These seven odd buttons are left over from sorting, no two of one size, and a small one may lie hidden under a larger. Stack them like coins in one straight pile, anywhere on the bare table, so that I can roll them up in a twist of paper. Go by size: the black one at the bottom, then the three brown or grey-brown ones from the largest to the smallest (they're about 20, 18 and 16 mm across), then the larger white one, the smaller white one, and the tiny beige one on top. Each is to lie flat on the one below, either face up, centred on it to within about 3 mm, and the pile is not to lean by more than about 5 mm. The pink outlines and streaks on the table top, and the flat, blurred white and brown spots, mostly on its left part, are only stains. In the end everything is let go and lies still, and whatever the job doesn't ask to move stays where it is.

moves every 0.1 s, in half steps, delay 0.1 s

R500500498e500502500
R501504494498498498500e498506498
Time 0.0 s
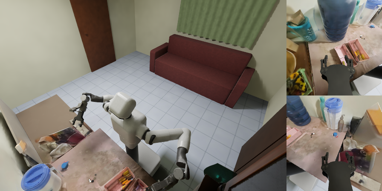C543 R344767434474560424405499531072e427758512 L505764292427557463456501590073e580737392

R502508486494498497500e495512493
R502512478493496495500e494518489
R503516470491496494500e488522486
R504518462489494492500e487526482
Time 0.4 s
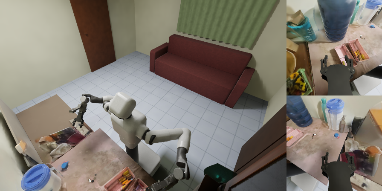C543 R344770429478557421404503529072e426761510 L505764292427557463456501590073e580737392

R507522455487492492500e484530477
R509522445485488491500e478534474
R513522435486486490500e475536469
R516522428484486489500e471538465
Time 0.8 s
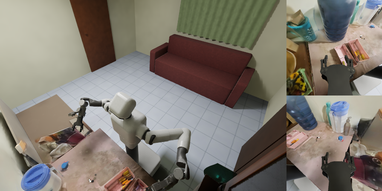C543 R346774419488550414403512521072e422767505 L505764292427557463456501590073e580737392

R522520416484482489500e470540459
R527520409484480489500e465540454
R533516400484478489500e461538451
R540512395486474490500e458536447
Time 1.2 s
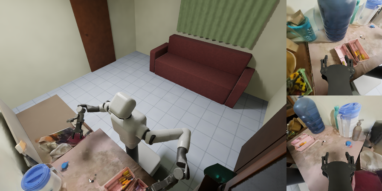C543 R351778401503540409402521506072e415775496 L505764292427557463456501590073e580737392

R548508390487472492500e455532442
R557504386487470494500e453528440
R566500383488466496500e450524435
R571498386492464499500e447520430
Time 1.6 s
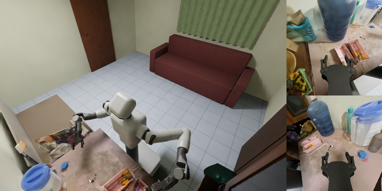C543 R363780378525532409405525483072e405780484 L505764292427557463456501590073e580737392

R579496389494462501500e445514428
R587496393495462503500e445506428
R591496401497462508500e445500428
R594500410500460512500e443492426
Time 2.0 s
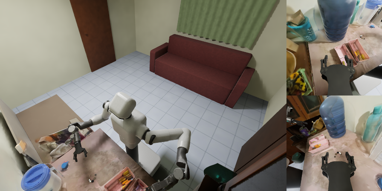C543 R380779356548531418412521457072e394782469 L505764292427557463456501590073e580737392

R594504420504460515500e443486426
R594510432505460517500e443478426
R590516444507460521500e445472428
R580526456510462524500e447464430
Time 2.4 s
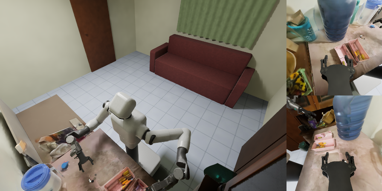C543 R398782342564541435426513435072e383778455 L505764292427557463456501590073e580737392

R568532467512466528500e450458435
R555542477513468531500e453454438
R539546484515470533500e455448440
R522552491515472535500e458444445
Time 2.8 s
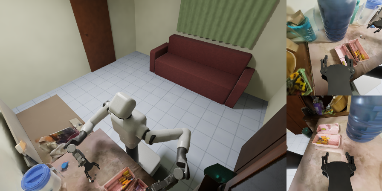C543 R410790337566560455440506420072e373769442 L505764292427557463456501590073e580737392

R506554499514474537500e462442449
R489556504516478537500e467440454
R472552508518480539500e471438457
R456548511516484539500e474436463
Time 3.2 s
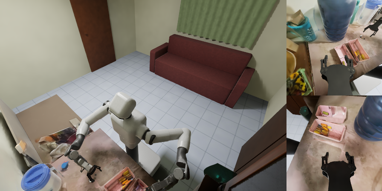C543 R408801337553580473454502411072e366757433 L505764292427557463456501590073e580737392

R443542513516486537500e477436470
R430540517516490537500e480438474
R424532516514492537500e483442479
R420524517513494534500e487444482
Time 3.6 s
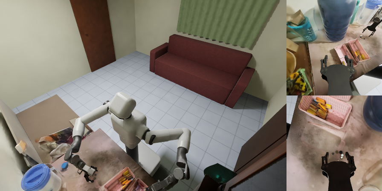C543 R395809340532594486461500408072e362745427 L505764292427557463456501590073e580737392

R420516517513496531500e488448486
R420510517511496530500e492452489
R424504516510496526500e493456491
R433500515509498522500e495462493
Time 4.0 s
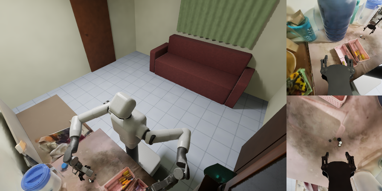C543 R380811344512599495464500407072e360736424 L505764292427557463456501590073e580737392

R439498512507500519500e497468495
R454496511506500515500e497476495
R466496509504500511500e498482498
R479498505503500507500e498490498
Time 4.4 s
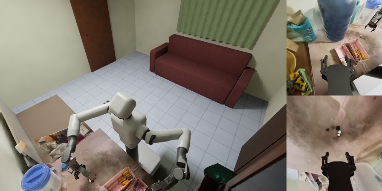C543 R370811346501600499464500407072e359731423 L505764292427557463456501590073e580737392

R491500503e500496500
hold
hold
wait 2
R509504495500500500460
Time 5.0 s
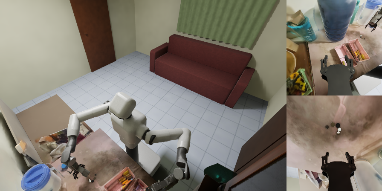C543 R369811346500600500464500407072e360730423 L505764292427557463456501590073e580737392

R518508489500500500460
R524510488500500500460
R522512487500500500477e508478479
R522514487500500500489e508470477
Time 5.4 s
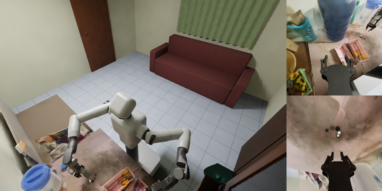C543 R374813344501600499464500407021e361729420 L505764292427557463456501590073e580737392

R508506491
R509508493
R516508490
R520510491e509480481
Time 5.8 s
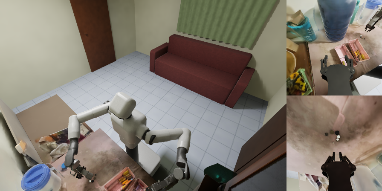C543 R376814342500600500464500407018e362726416 L505764292427557463456501590073e580737392

R516510490e509474481
R505506493
R507506493
R511506492
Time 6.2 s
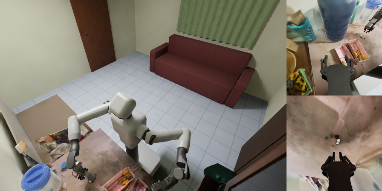C543 R380815340500600500464500407018e364724413 L505764292427557463456501590073e580737392

R511506494e506486487
R509506493e506480487
R501502494
R505504497
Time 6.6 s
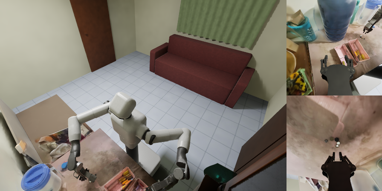C543 R382817339500600500464500407018e365722411 L505764292427557463456501590073e580737392

R507504495
R507504495
R503502496e505486493
R502502498e505484493
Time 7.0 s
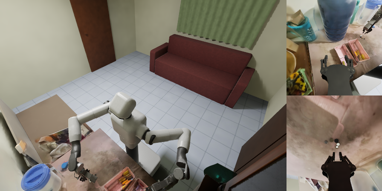C543 R384817339501600500464500407018e366722410 L505764292427557463456501590073e580737392

R498500498
R503502496
R505502495
R505504497
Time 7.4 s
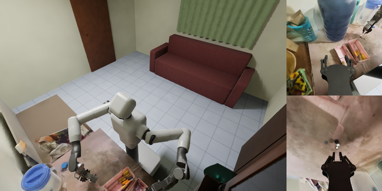C543 R384817338500600500464500407018e366720409 L505764292427557463456501590073e580737392

R505504497
R505504497e505490493
R505504497e505488493
R501500496
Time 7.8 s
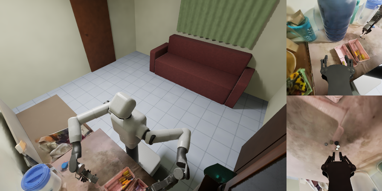C543 R385818338500600500464500407018e367720408 L505764292427557463456501590073e580737392

R503500496
R503502496
R501502496
hold
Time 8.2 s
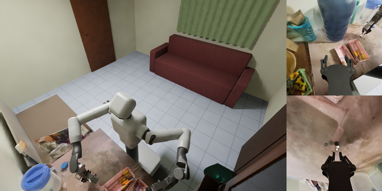C543 R386818337500600500464500407018e368719407 L505764292427557463456501590073e580737392

hold
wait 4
R502512500
R502524500
R502522502
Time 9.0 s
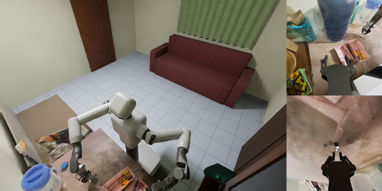C543 R386821337500600500464500407018e368721406 L505764292427557463456501590073e580737392

R500520502
R498520500
R500518502
R500512500
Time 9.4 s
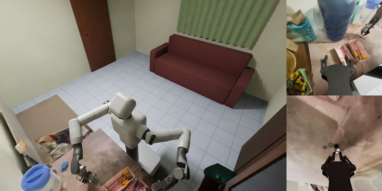C543 R386824337500600500463500407018e369723406 L505764292427557463456501590073e580737392

R500506500
R498504500
hold
hold
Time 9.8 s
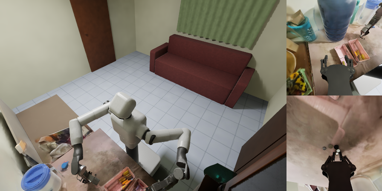C543 R386825337500600500463500407018e369724406 L505764292427557463456501590073e580737392

R500502500500500500491
R500502500500500500491
R500500500500500500495
hold
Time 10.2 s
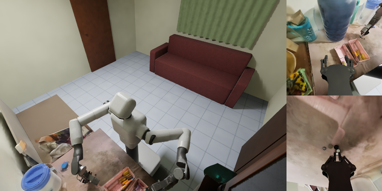C543 R386825337500600500463500407010e369724406 L505764292427557463456501590073e580737392

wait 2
R500492500
R500484502
R504482511
R509482520
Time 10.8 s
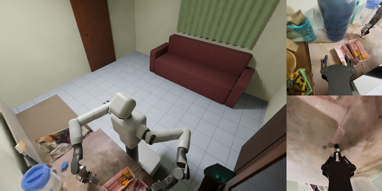C543 R386823338500600500463500407010e368722407 L505764292427557463456501590073e580737392

R512486516
R510486516
R511484520
R510486516
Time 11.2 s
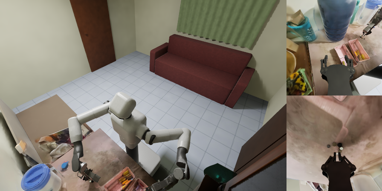C543 R387821342500600500463500407010e366720409 L505764292427557463456501590073e580737392

R510488512
R508488513
R506490511
R505492505
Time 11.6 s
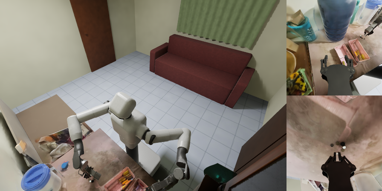C543 R388819345500600500464500407010e365719411 L505764292427557463456501590073e580737392

R504496501
hold
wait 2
R502510500
R502522500
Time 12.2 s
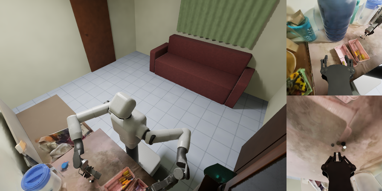C543 R389819345500600499464499407010e365719412 L505764292427557463456501590073e580737392

R502526502
R502526502
R500526500
R500520502
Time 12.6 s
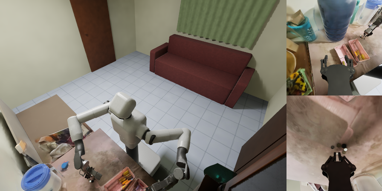C543 R389824345500600499463500407010e365722411 L505764292427557463456501590073e580737392

R498512502
R498506500
R498506500
R500506500
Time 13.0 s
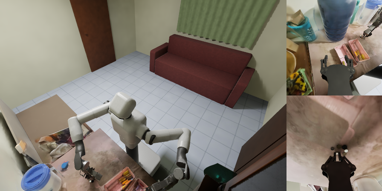C543 R389825345500600500463500407010e365723411 L505764292427557463456501590073e580737392

R500504502
hold
hold
R500502502500498500507
R500502502500498500507
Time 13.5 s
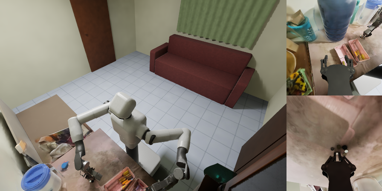C543 R389826345500600499464500407012e365723411 L505764292427557463456501590073e580737392

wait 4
R500498500
R500496500
R500492500500500500509
R500490500500500500509
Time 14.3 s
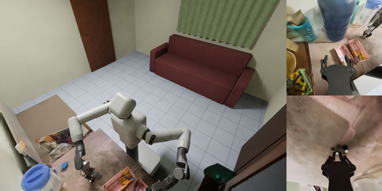C543 R389825345500600500464500407020e365723411 L505764292427557463456501590073e580737392

R500488498500502500506
R503486496
R507486493500484500500
R511488492500468500500
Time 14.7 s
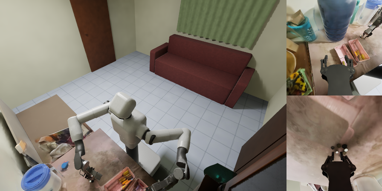C543 R390823344500600499468500405025e365721410 L505764292427557463456501590073e580737392

R511490492500464502500
R510492491500466502500
R511490492500464500500
R509490493500464500500
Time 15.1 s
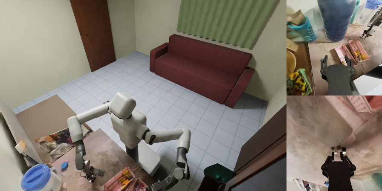C543 R393822343501600499495499400025e367718408 L505764292427557463456501590073e580737392

R505490493500466500500
R505492493500466500500
R506492491500466502500
R505492493500464502500
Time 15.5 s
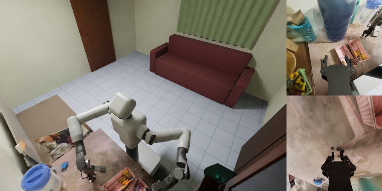C543 R395820341501600499521499402025e368716406 L505764292427557463456501590073e580737392

R505492493500464502500
R501494494502466502500e512482488
R503494494502466500500
R499494494500466502500
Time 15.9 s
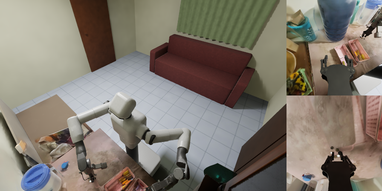C543 R396819341501600500547500412025e370713404 L505764292427557463456501590073e580737392

R499496494498466502500
R501498496500464500500
R500498498500474500500
R499498496500484500500
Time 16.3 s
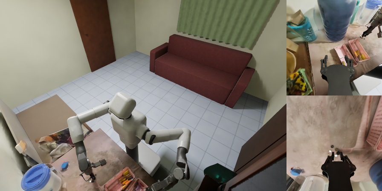C543 R396819340501600500567499425025e371712403 L505764292427557463456501590073e580737392

R498498498500492500500
hold
hold
hold
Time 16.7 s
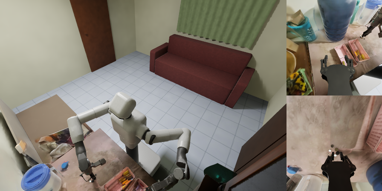C543 R396819340501600500569499428025e371712403 L505764292427557463456501590073e580737392

R498510500
R498522500
R500528502
R500526502
R500524500
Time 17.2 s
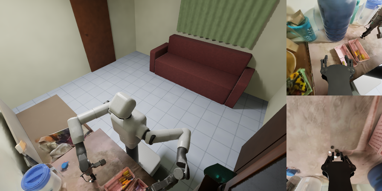C543 R396823340501600500569499428025e372714402 L505764292427557463456501590073e580737392

R500518500
R500512500e495520503
R500508498e495518505
R502506498
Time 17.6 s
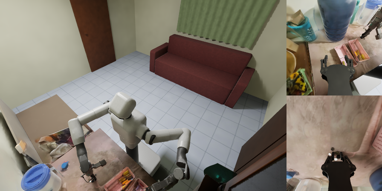C543 R396826340501600500570500428025e371717402 L505764292427557463456501590073e580737392

hold
hold
R500500498500500500490
R500500498500500500490
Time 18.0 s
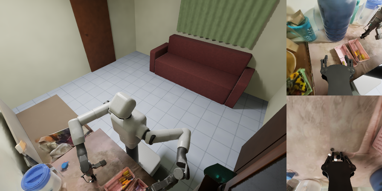C543 R396826340501600500569500428022e371718402 L505764292427557463456501590073e580737392

R500500500500500500494
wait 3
R502496500
R500492500
R500486500
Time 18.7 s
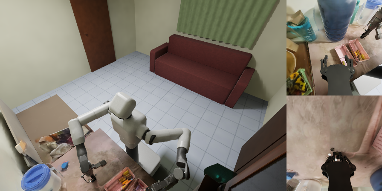C543 R396826340500600500569500428018e371718402 L505764292427557463456501590073e580737392

R500480498
R497482493500516500500
R492484487500532500500
R488486484498538500500
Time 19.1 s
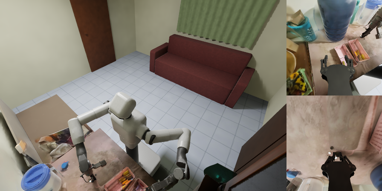C543 R395822339500600500561500420018e371717403 L505764292427557463456501590073e580737392

R490486484498538500500
R492488489500536500500
R492490487500536500500
R494492489500536500500
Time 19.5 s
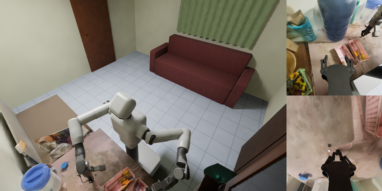C543 R393820336500600500536500407018e371717403 L505764292427557463456501590073e580737392

R495494491500538500500
R499496496500528500500
R500498498500518500500
R500500500500508500500
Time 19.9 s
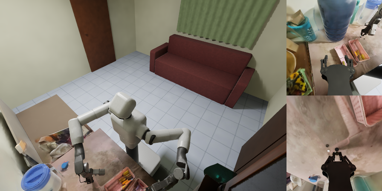C543 R393819335500600499518499402018e371718403 L505764292427557463456501590073e580737392

hold
Re502492498
Re502490498
hold
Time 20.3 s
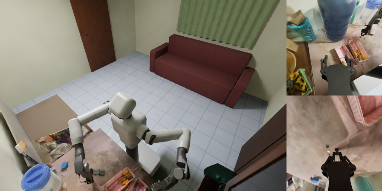C543 R393819335500600499515499401018e371717403 L505764292427557463456501590073e580737392

hold
hold
R500512500
R502524498
R502526500
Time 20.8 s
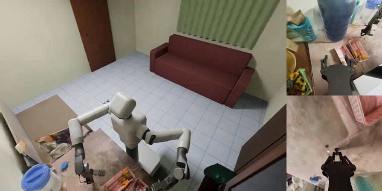C543 R393820335500600499516499401018e372718402 L505764292427557463456501590073e580737392

R502522502
R500514500
R498510500
R498506500
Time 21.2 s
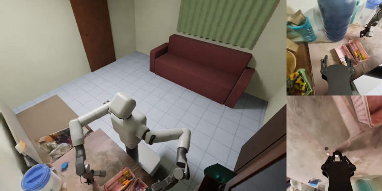C543 R393824335500600499516499401018e372720401 L505764292427557463456501590073e580737392

R498506500
R500504500
hold
hold
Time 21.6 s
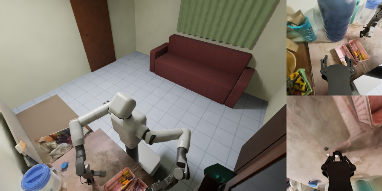C543 R393825335500600499516499401018e372720401 L505764292427557463456501590073e580737392

hold
R500502500500500500506
R500502500500500500506
hold
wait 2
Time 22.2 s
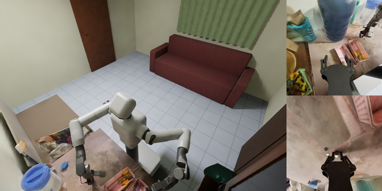C543 R393825335500600499516499401023e372720401 L505764292427557463456501590073e580737392

hold
R500496500
R500492500
R496486501
R493482503
R489482502500516500500
R485484504500530500500
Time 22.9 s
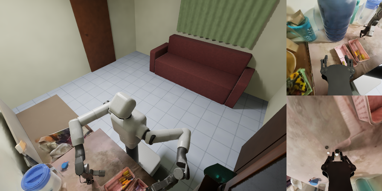C543 R392822335500600500511500401023e371719402 L505764292427557463456501590073e580737392

R483484505500534500500
R483484505500534500500
R485486506498532500500
R485486506498532498500
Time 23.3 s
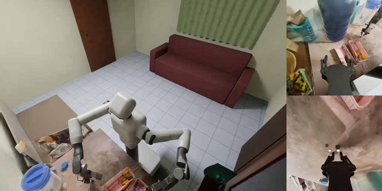C543 R388820337499600500485500401023e369718405 L505764292427557463456501590073e580737392

R487486504500534498500e495490507
R488488500500534500500e497490504
R486492500500534502500
R490494500500534500500
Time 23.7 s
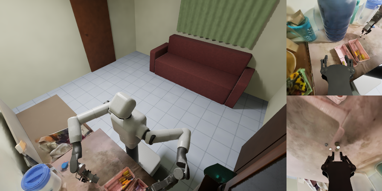C543 R385818338500600500461500408023e368718406 L505764292427557463456501590073e580737392

R496496499498526500500
R498496500498518500500
R504498501500508500500
R504498499
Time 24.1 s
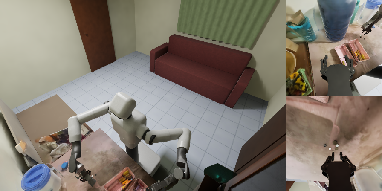C543 R384817338499600500448499415023e367719408 L505764292427557463456501590073e580737392

hold
hold
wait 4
R500512502
R500524502
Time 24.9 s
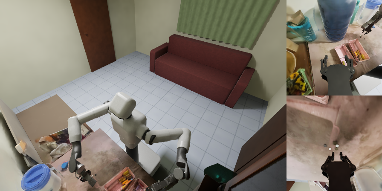C543 R385818338499600499448499415023e367719407 L505764292427557463456501590073e580737392

R500530502
R498522500
R498524502
R496528499
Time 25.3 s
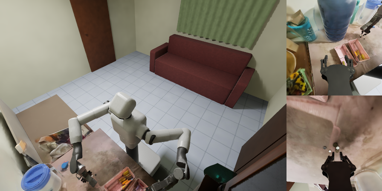C543 R385823338500600499448499415023e368722407 L505764292427557463456501590073e580737392

R498520502
R498510502
R496508499
R498508500
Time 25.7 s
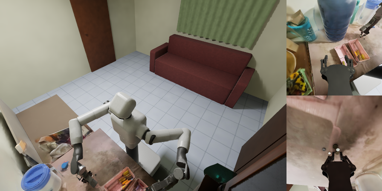C543 R385825338500600499448499415023e368724406 L505764292427557463456501590073e580737392

R498506500
R498504502
R496504501
R496504501500500500491
R498502502500500500491
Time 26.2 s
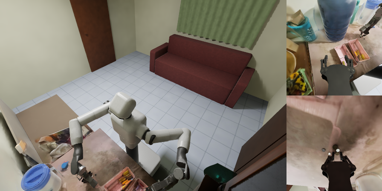C543 R385826338500600499448499414020e368724406 L505764292427557463456501590073e580737392

R498502500500500500494
hold
hold
hold
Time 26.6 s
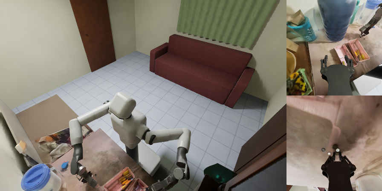C543 R385826338500600499448499415015e368724406 L505764292427557463456501590073e580737392

R500490500
R500480500
R509474497
R517474495
R517480495
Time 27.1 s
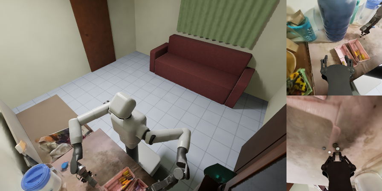C543 R385823338499600500448499415015e368722406 L505764292427557463456501590073e580737392

R519482493
R524482492
R526482490
R524484492
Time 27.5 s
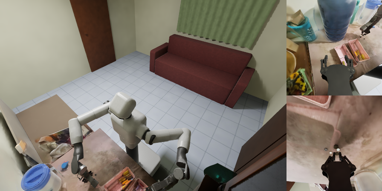C543 R389820336499600500448499415015e369721405 L505764292427557463456501590073e580737392

R524484492
R519486493
R513490496
R506494499
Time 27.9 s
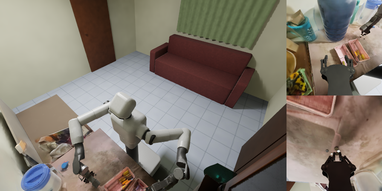C543 R392818335499600499448499415015e370720404 L505764292427557463456501590073e580737392

R504496499
R504496499
R504496499
hold
hold
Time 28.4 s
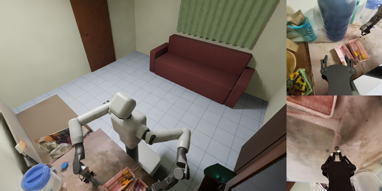C543 R393817335500600499448499414015e370720404 L505764292427557463456501590073e580737392

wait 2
R502512500
R504524499
R502524498
R498522500
R496522499
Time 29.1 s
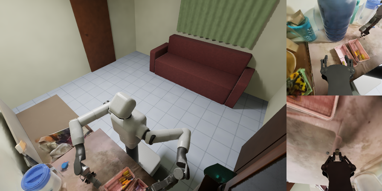C543 R394821335500600499448499414015e371722403 L505764292427557463456501590073e580737392

R496520501
R496514501
R496508501
R496506499
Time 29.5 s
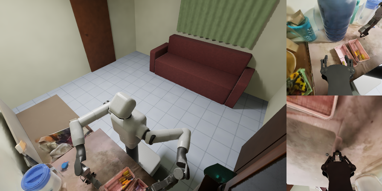C543 R394823335500600499448500414015e371724403 L505764292427557463456501590073e580737392

R496506499
R496506499
R496504501
R496504501
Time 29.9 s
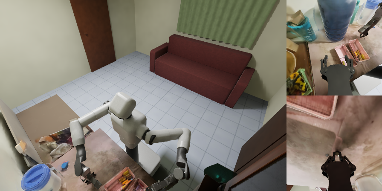C543 R394824335500600499448499414015e371724403 L505764292427557463456501590073e580737392

R496504501500500500507
R496504501500500500507
R496502499
hold
hold
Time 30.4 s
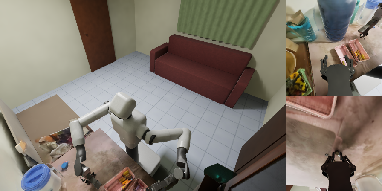C543 R393824335500600499448499415022e371724403 L505764292427557463456501590073e580737392

hold
R500492502
R502482502
R504478511500494500500
R507480519500490500500
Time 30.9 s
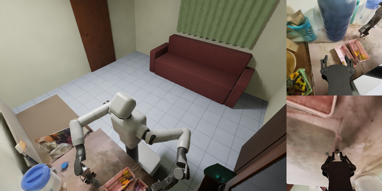C543 R393822336500600499449499414022e370722404 L505764292427557463456501590073e580737392

R506482523500488500500
R507484521500490500500
R507484521500490500500
R506484523500488500500
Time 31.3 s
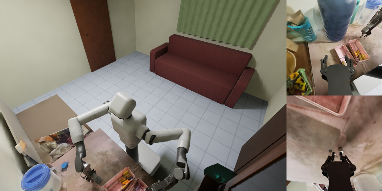C543 R395819340500600499456499410022e368719407 L505764292427557463456501590073e580737392

R506484525500486500500
R505488517500490500500
R505488517502488500500
R506486523500482500500
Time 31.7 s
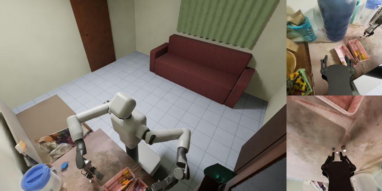C543 R396816344500600499464499407022e366716409 L505764292427557463456501590073e580737392

R503488517500488500500
R502494511500492500500
R501494506500492500500
R501496504
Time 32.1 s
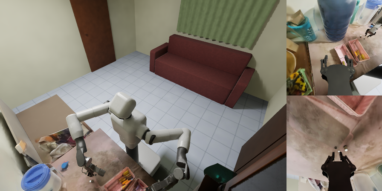C543 R396815347500600499471499404022e365714411 L505764292427557463456501590073e580737392

hold
hold
hold
R502512502
R501524504
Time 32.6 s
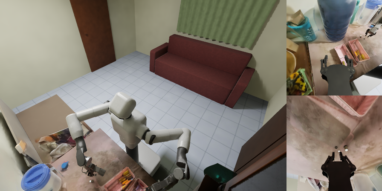C543 R396815347500600499472499404022e365714411 L505764292427557463456501590073e580737392

R501530504
R500520502
R500520500
R500526498
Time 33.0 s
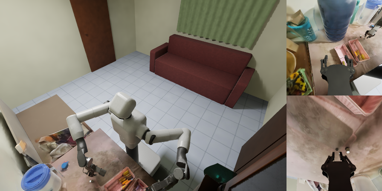C543 R396820347500600499472499404022e365717410 L505764292427557463456501590073e580737392

R500526500
R500522500
R500522500
R500518500
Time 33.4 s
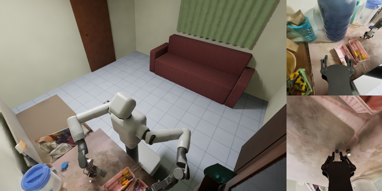C543 R396824347500600499472499404022e366719410 L505764292427557463456501590073e580737392

R500512500
R498506498
R500506498
hold
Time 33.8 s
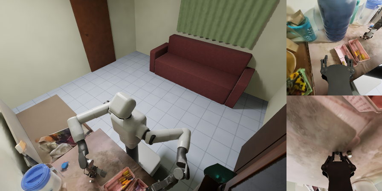C543 R396826347500600499472499404022e366721409 L505764292427557463456501590073e580737392

hold
R500502500500500500490
R500502500500500500490
R500502500500500500494
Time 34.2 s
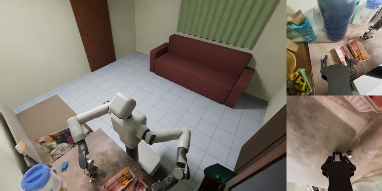C543 R396826347500600499472499404014e366721409 L505764292427557463456501590073e580737392

hold
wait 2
R498488498
R498478498
R498476488
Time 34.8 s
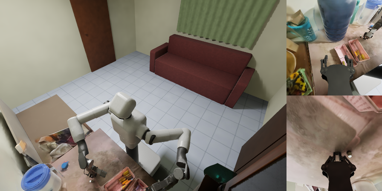C543 R396825347500600499472499404013e366720409 L505764292427557463456501590073e580737392

R497478479
R494480475
R496482477
R496484477
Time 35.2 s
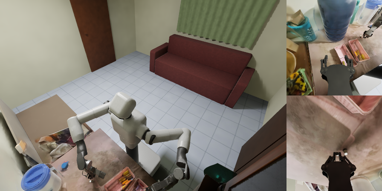C543 R395822343500600500472500404013e368718407 L505764292427557463456501590073e580737392

R496482475
R494480475
R497484479
R497486479
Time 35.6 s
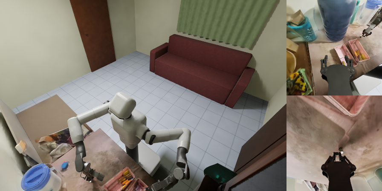C543 R394819339500600499472499404013e369717405 L505764292427557463456501590073e580737392

R496484477
R497486483
R498490489
R501492492
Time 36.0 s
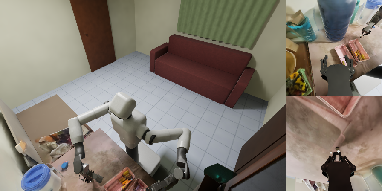C543 R393817336500600500472499404013e371717403 L505764292427557463456501590073e580737392

R501494494
R500496498
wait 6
R502510500
R504522501
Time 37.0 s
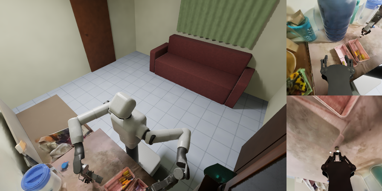C543 R393817335500600499472499404013e371717403 L505764292427557463456501590073e580737392

R504526501
R500524500
R498524500
R498516502
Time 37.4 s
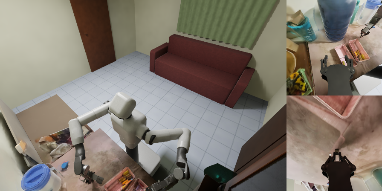C543 R394821335500600499472499404013e371719402 L505764292427557463456501590073e580737392

R500510502
R498508500
R498510500
R498508500
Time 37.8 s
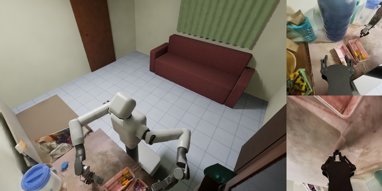C543 R394822335500600499472499404013e372720402 L505764292427557463456501590073e580737392

R500506500
R498506502
R498506502
R498504502
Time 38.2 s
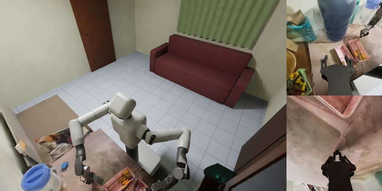C543 R394823335500600499472499404013e372721402 L505764292427557463456501590073e580737392

R498502500500500500508
R500502500500500500508
R500502500500500500505
hold
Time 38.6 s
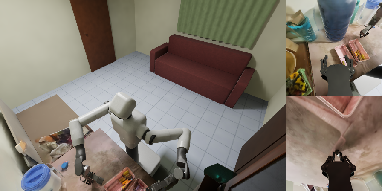C543 R394823335500600499472499404021e372720402 L505764292427557463456501590073e580737392

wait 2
R500494500
R500488500
R492482501
R488480500
R484480499500488500500
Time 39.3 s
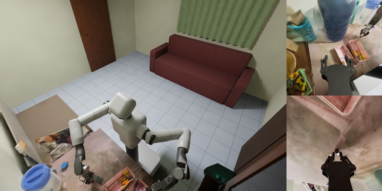C543 R392821335500600499472499404021e371719403 L505764292427557463456501590073e580737392

R482482499500474500500
R480486499500472500500
R480490499500472500500
R486492500500480502500
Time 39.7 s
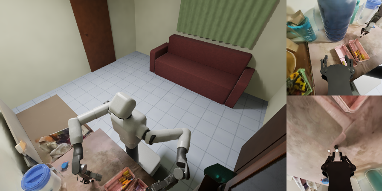C543 R389818335501600499493499400021e371716403 L505764292427557463456501590073e580737392

R490494500500488502500
R498498502500494500500
hold
hold
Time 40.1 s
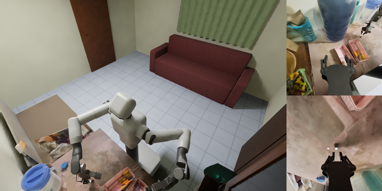C543 R388818335500600499497499400021e371716403 L505764292427557463456501590073e580737392

hold
R502510502
R502522502
R502530502
R500522500
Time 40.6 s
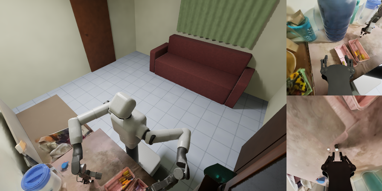C543 R388821335500600499498499400021e371717403 L505764292427557463456501590073e580737392

R500522500
R500526498
R502522500
R500512500
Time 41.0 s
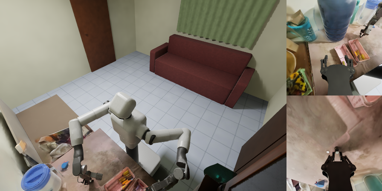C543 R388826335500600499498499400021e371720402 L505764292427557463456501590073e580737392

R498506498
R500504498
hold
hold
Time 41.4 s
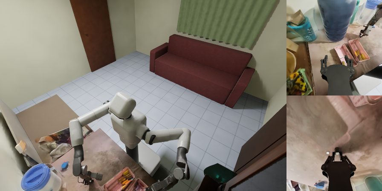C543 R388826335500600499497499400021e372721402 L505764292427557463456501590073e580737392

R500502498500500500490
R500502498500500500490
R500502500500500500494
hold
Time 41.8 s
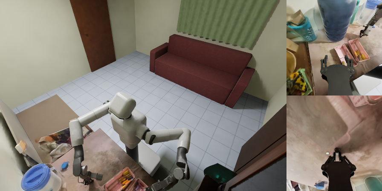C543 R388826335500600499498499400013e372721402 L505764292427557463456501590073e580737392

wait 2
R500490500
R500482500
R500472500
R502468498
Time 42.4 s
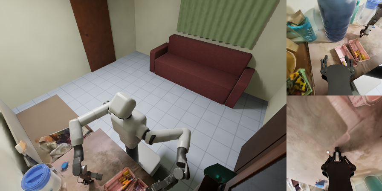C543 R388824335500600500498500400013e371719402 L505764292427557463456501590073e580737392

R504474499
R512478498
R520480499
R520482499
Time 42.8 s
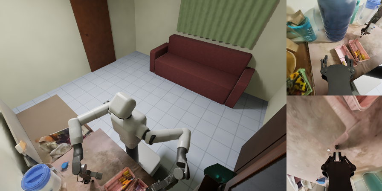C543 R389819335500600499497499400013e371717403 L505764292427557463456501590073e580737392

R520484501
R520484499
R516486499
R510490500
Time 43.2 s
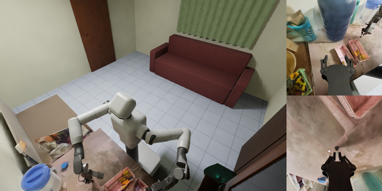C543 R393817335500600499497499400013e371715403 L505764292427557463456501590073e580737392

R504494501
R504496499
R502496498
R502498498
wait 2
R502510500
R502522500
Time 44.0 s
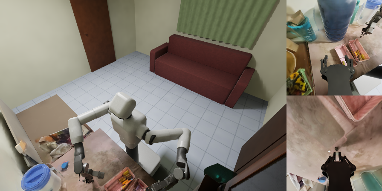C543 R393817335500600499498499400013e372715402 L505764292427557463456501590073e580737392

R500526500
R498524502
R498518502
R498512502
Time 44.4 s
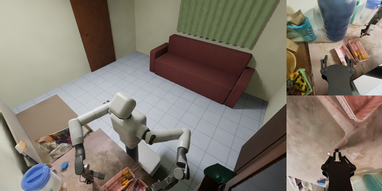C543 R394821335500600499497499400013e372717402 L505764292427557463456501590073e580737392

R498508500
R498508500
R498506502
R498506502
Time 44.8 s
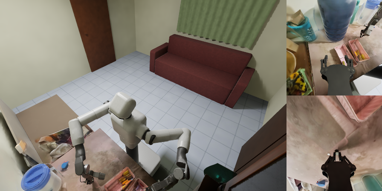C543 R394822335500600499497499400013e372718401 L505764292427557463456501590073e580737392

R498504500
R498504502
R498502502500498500505
R498502502500498500505
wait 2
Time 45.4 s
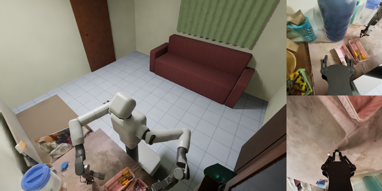C543 R393822335500600499498499400017e372718402 L505764292427557463456501590073e580737392

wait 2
R500492500
R500482502
R496478510
R493480517
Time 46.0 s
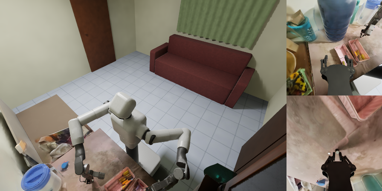C543 R393820336500600499498499400017e371717403 L505764292427557463456501590073e580737392

R492482521
R496488513
R494488513
R491484519
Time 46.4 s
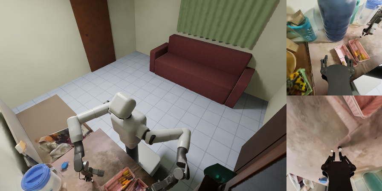C543 R391818340500600499498499400017e369714406 L505764292427557463456501590073e580737392

R489482520
R491484521
R491484521e493474515
R493488515e499478508
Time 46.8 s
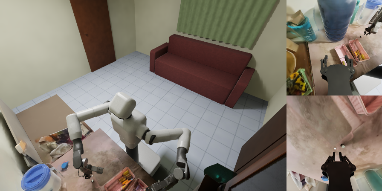C543 R389814344501600499498499400017e367711409 L505764292427557463456501590073e580737392

R494492509
R499498504
hold
hold
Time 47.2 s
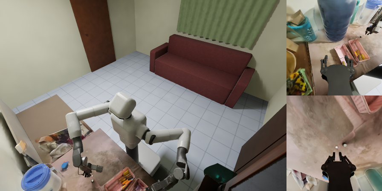C543 R389814345500600499498499400017e366710410 L505764292427557463456501590073e580737392

hold
R500510500
R500522500
R500530502
R500524500
R500524500
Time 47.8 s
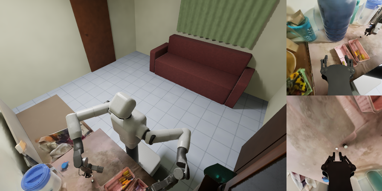C543 R389818345500600499498499400017e366712410 L505764292427557463456501590073e580737392

R500526498
R500528500
R500526500
R500526500
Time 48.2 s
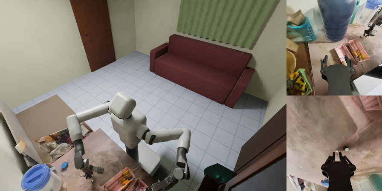C543 R389823345500600499498499400017e367714409 L505764292427557463456501590073e580737392

R500520500
R498512500
R498506500
R498504500
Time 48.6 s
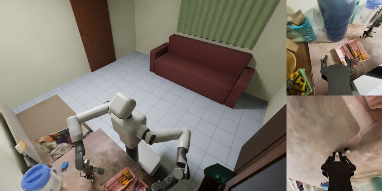C543 R389826345500600499498499400017e367716408 L505764292427557463456501590073e580737392

hold
hold
R500502500500500500492
R500502500500500500492
R500502500500500500495
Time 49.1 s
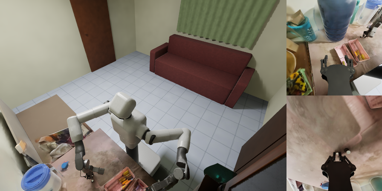C543 R389827345500600499498499400010e367717408 L505764292427557463456501590073e580737392

hold
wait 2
R500490500
R500480500
R503472496
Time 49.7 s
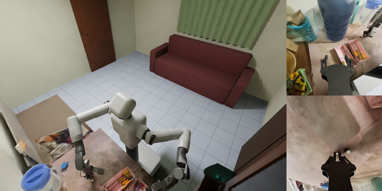C543 R389825345500600499498499400010e367716408 L505764292427557463456501590073e580737392

R503468492
R503472492
R508478487
R511482480
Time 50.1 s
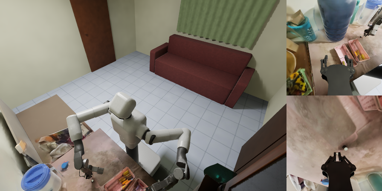C543 R390820344500600499498499400010e368713408 L505764292427557463456501590073e580737392

R512480474
R507486481
R507486483
R509484479
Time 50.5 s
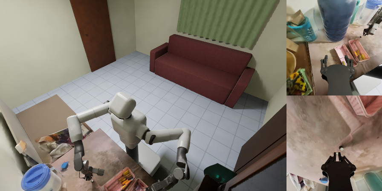C543 R391818340500600500498500400010e369713405 L505764292427557463456501590073e580737392

R510482477
R507484481
R507486481
R507488485
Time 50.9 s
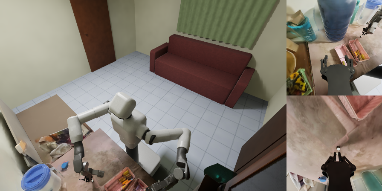C543 R393815336500600499498499400010e371712403 L505764292427557463456501590073e580737392

R506492491
R503494496
R502496498
R502496498
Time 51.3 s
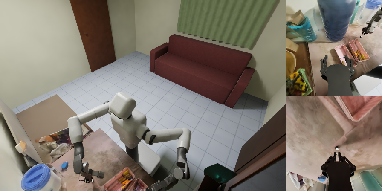C543 R393814335500600499498499400010e372712402 L505764292427557463456501590073e580737392

hold
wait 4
R500512500
R500524500
R500526502
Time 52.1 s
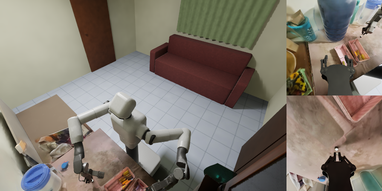C543 R394816335500600499498499400010e372713402 L505764292427557463456501590073e580737392

R500524502
R500524502
R500520502
R498514502
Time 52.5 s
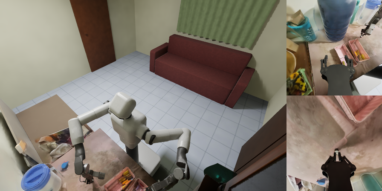C543 R394820335500600499498499400010e373715401 L505764292427557463456501590073e580737392

R498508500
R498508502
R498506502
R498506502
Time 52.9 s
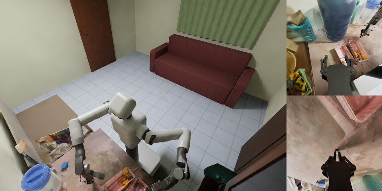C543 R394821335500600499498499400010e373716401 L505764292427557463456501590073e580737392

R498504502
R498504502
R500504502500500500505
R500504502500500500505
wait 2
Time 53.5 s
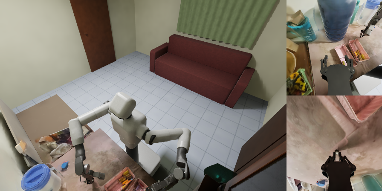C543 R394821335500600499498499400014e373716401 L505764292427557463456501590073e580737392

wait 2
R500490500
R498482500
R491478507
R486480512
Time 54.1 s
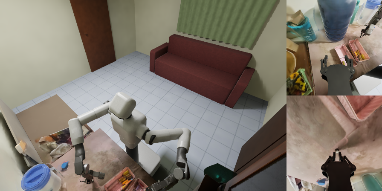C543 R393819336500600499498499400014e372715402 L505764292427557463456501590073e580737392

R484482514
R484482514
R483482515
R481482517
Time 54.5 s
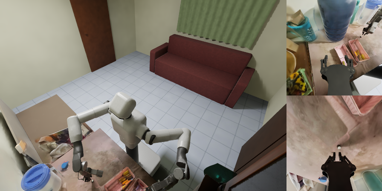C543 R389816339500600499498499400014e369712406 L505764292427557463456501590073e580737392

R488488510
R488488510
R486486514
R484486514
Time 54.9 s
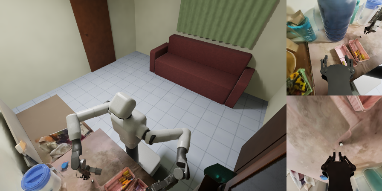C543 R386813341500600499498499400014e367710409 L505764292427557463456501590073e580737392

R486488512
R486488512
R489490508e501480504
R495494505e504482499
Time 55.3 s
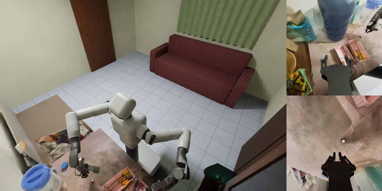C543 R384812344501600499498499400014e366708411 L505764292427557463456501590073e580737392

R498496502
hold
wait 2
R500510500
R500522500
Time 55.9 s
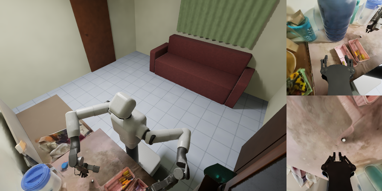C543 R383812344500600499498499400014e366707411 L505764292427557463456501590073e580737392

R500530502
R498522500
R498522500
R498526500
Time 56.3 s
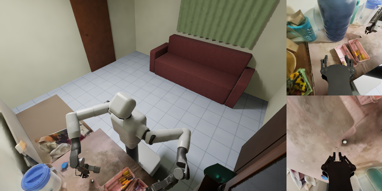C543 R384816344500600499498499400014e367710410 L505764292427557463456501590073e580737392

R500528502
R498528500
R498530500
R498522500
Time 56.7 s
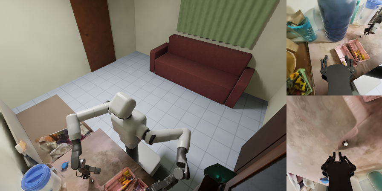C543 R384822344500600499498499400014e367712409 L505764292427557463456501590073e580737392

R498518500
R496518497
R498516500
R498512500
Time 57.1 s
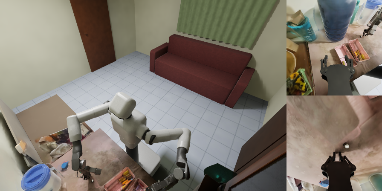C543 R384826344501600499498499400014e367715408 L505764292427557463456501590073e580737392

R498508500
R498506500
Re497512504
Re495512503
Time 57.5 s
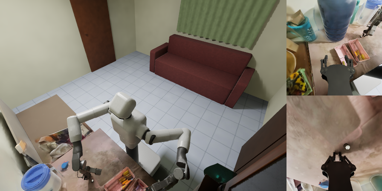C543 R384826344500600499499499400014e367716408 L505764292427557463456501590073e580737392

R498502500500502500493
R498502500500502500493
hold
hold
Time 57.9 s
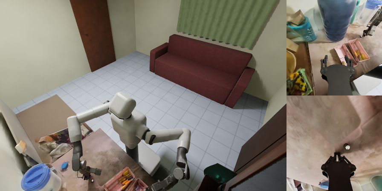C543 R384827344500600499498499400007e367717408 L505764292427557463456501590073e580737392

hold
hold
R500488500
R500478500
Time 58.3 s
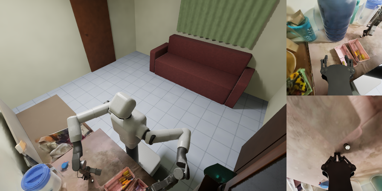C543 R383826344500600499497499400007e367716408 L505764292427557463456501590073e580737392

R505472495
R511472492
R514472490
R518476487
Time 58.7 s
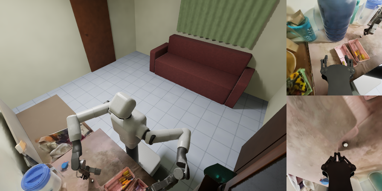C543 R384821343500600499497499400007e367714408 L505764292427557463456501590073e580737392

R521480483
R521482481
R515484482
R517484485
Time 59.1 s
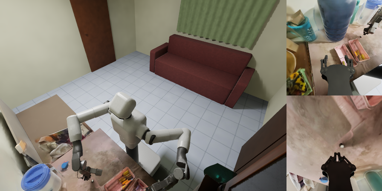C543 R388818340500600499498499400007e369713406 L505764292427557463456501590073e580737392

R519484483
R519482481
R517482483
R517484483
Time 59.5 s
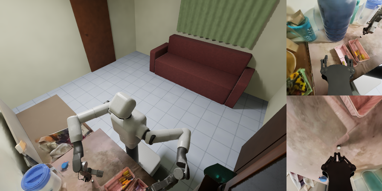C543 R392815337500600499498499400007e371712404 L505764292427557463456501590073e580737392

R512488488
R508492491
R503494496
R502496498
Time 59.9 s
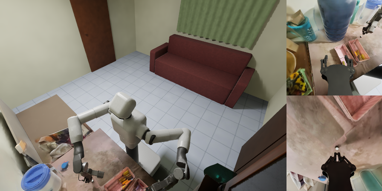C543 R393814335500600499498499400007e372712402 L505764292427557463456501590073e580737392

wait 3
R504510501
R504524501
R504526501
R498524502
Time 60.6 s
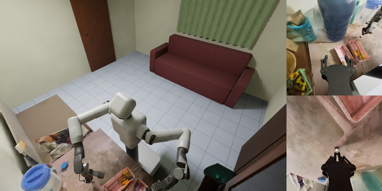C543 R394816335501600499498499400007e372713402 L505764292427557463456501590073e580737392

R498524500
R498520502
R500512500
R498508500
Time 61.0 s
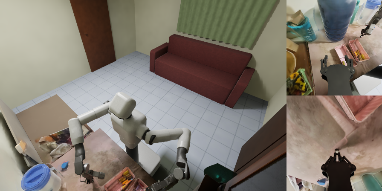C543 R394820335501600499497499400007e373715401 L505764292427557463456501590073e580737392

R498508500
R498506500
R498504500
hold
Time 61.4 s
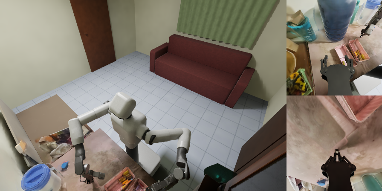C543 R394820335500600499497499400007e373715401 L505764292427557463456501590073e580737392

hold
R500502500500498500507
R500502500500500500507
R500502500500500500505
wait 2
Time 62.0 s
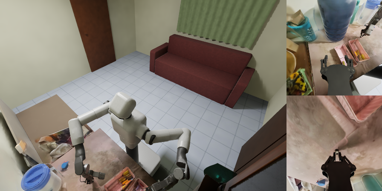C543 R394821335500600499498499400013e373715401 L505764292427557463456501590073e580737392

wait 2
R500490500
R500480500
R496472501
R494470499
R492470499
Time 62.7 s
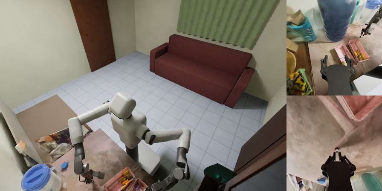C543 R393816335500600499498499400013e372713402 L505764292427557463456501590073e580737392

R494470499500500500532
R494470501500500500532
R494468501500500500520
R496478499
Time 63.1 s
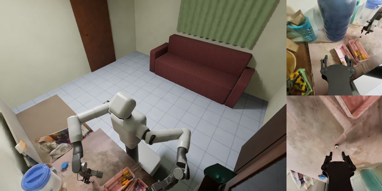C543 R391811335500600500498500400044e372710403 L505764292427557463456501590073e580737392

R496478499
R494474501
R494474499
R496476499
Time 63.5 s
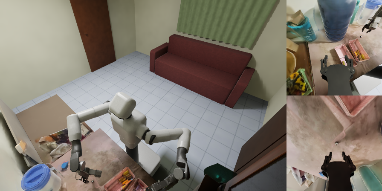C543 R389807335500600499498499400045e371707404 L505764292427557463456501590073e580737392

R496476501e506474503
R498482500e506474501
R496490499
hold
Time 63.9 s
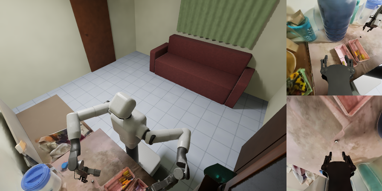C543 R389803335500600499497499400045e372704405 L505764292427557463456501590073e580737392

hold
hold
hold
hold
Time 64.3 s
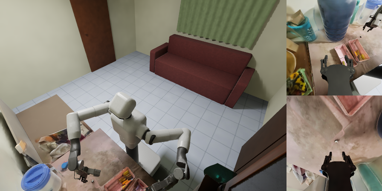C543 R389803335500600499498499400045e372704405 L505764292427557463456501590073e580737392

hold
hold
hold
hold
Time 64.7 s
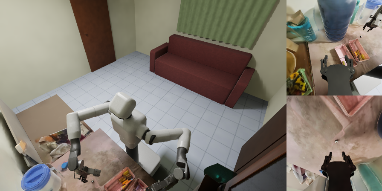C543 R389803335500600499498499400045e372704405 L505764292427557463456501590073e580737392

hold
hold
hold
hold
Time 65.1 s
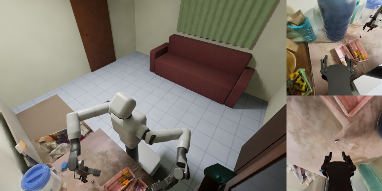C543 R389803335500600499498499400045e372704405 L505764292427557463456501590073e580737392

done
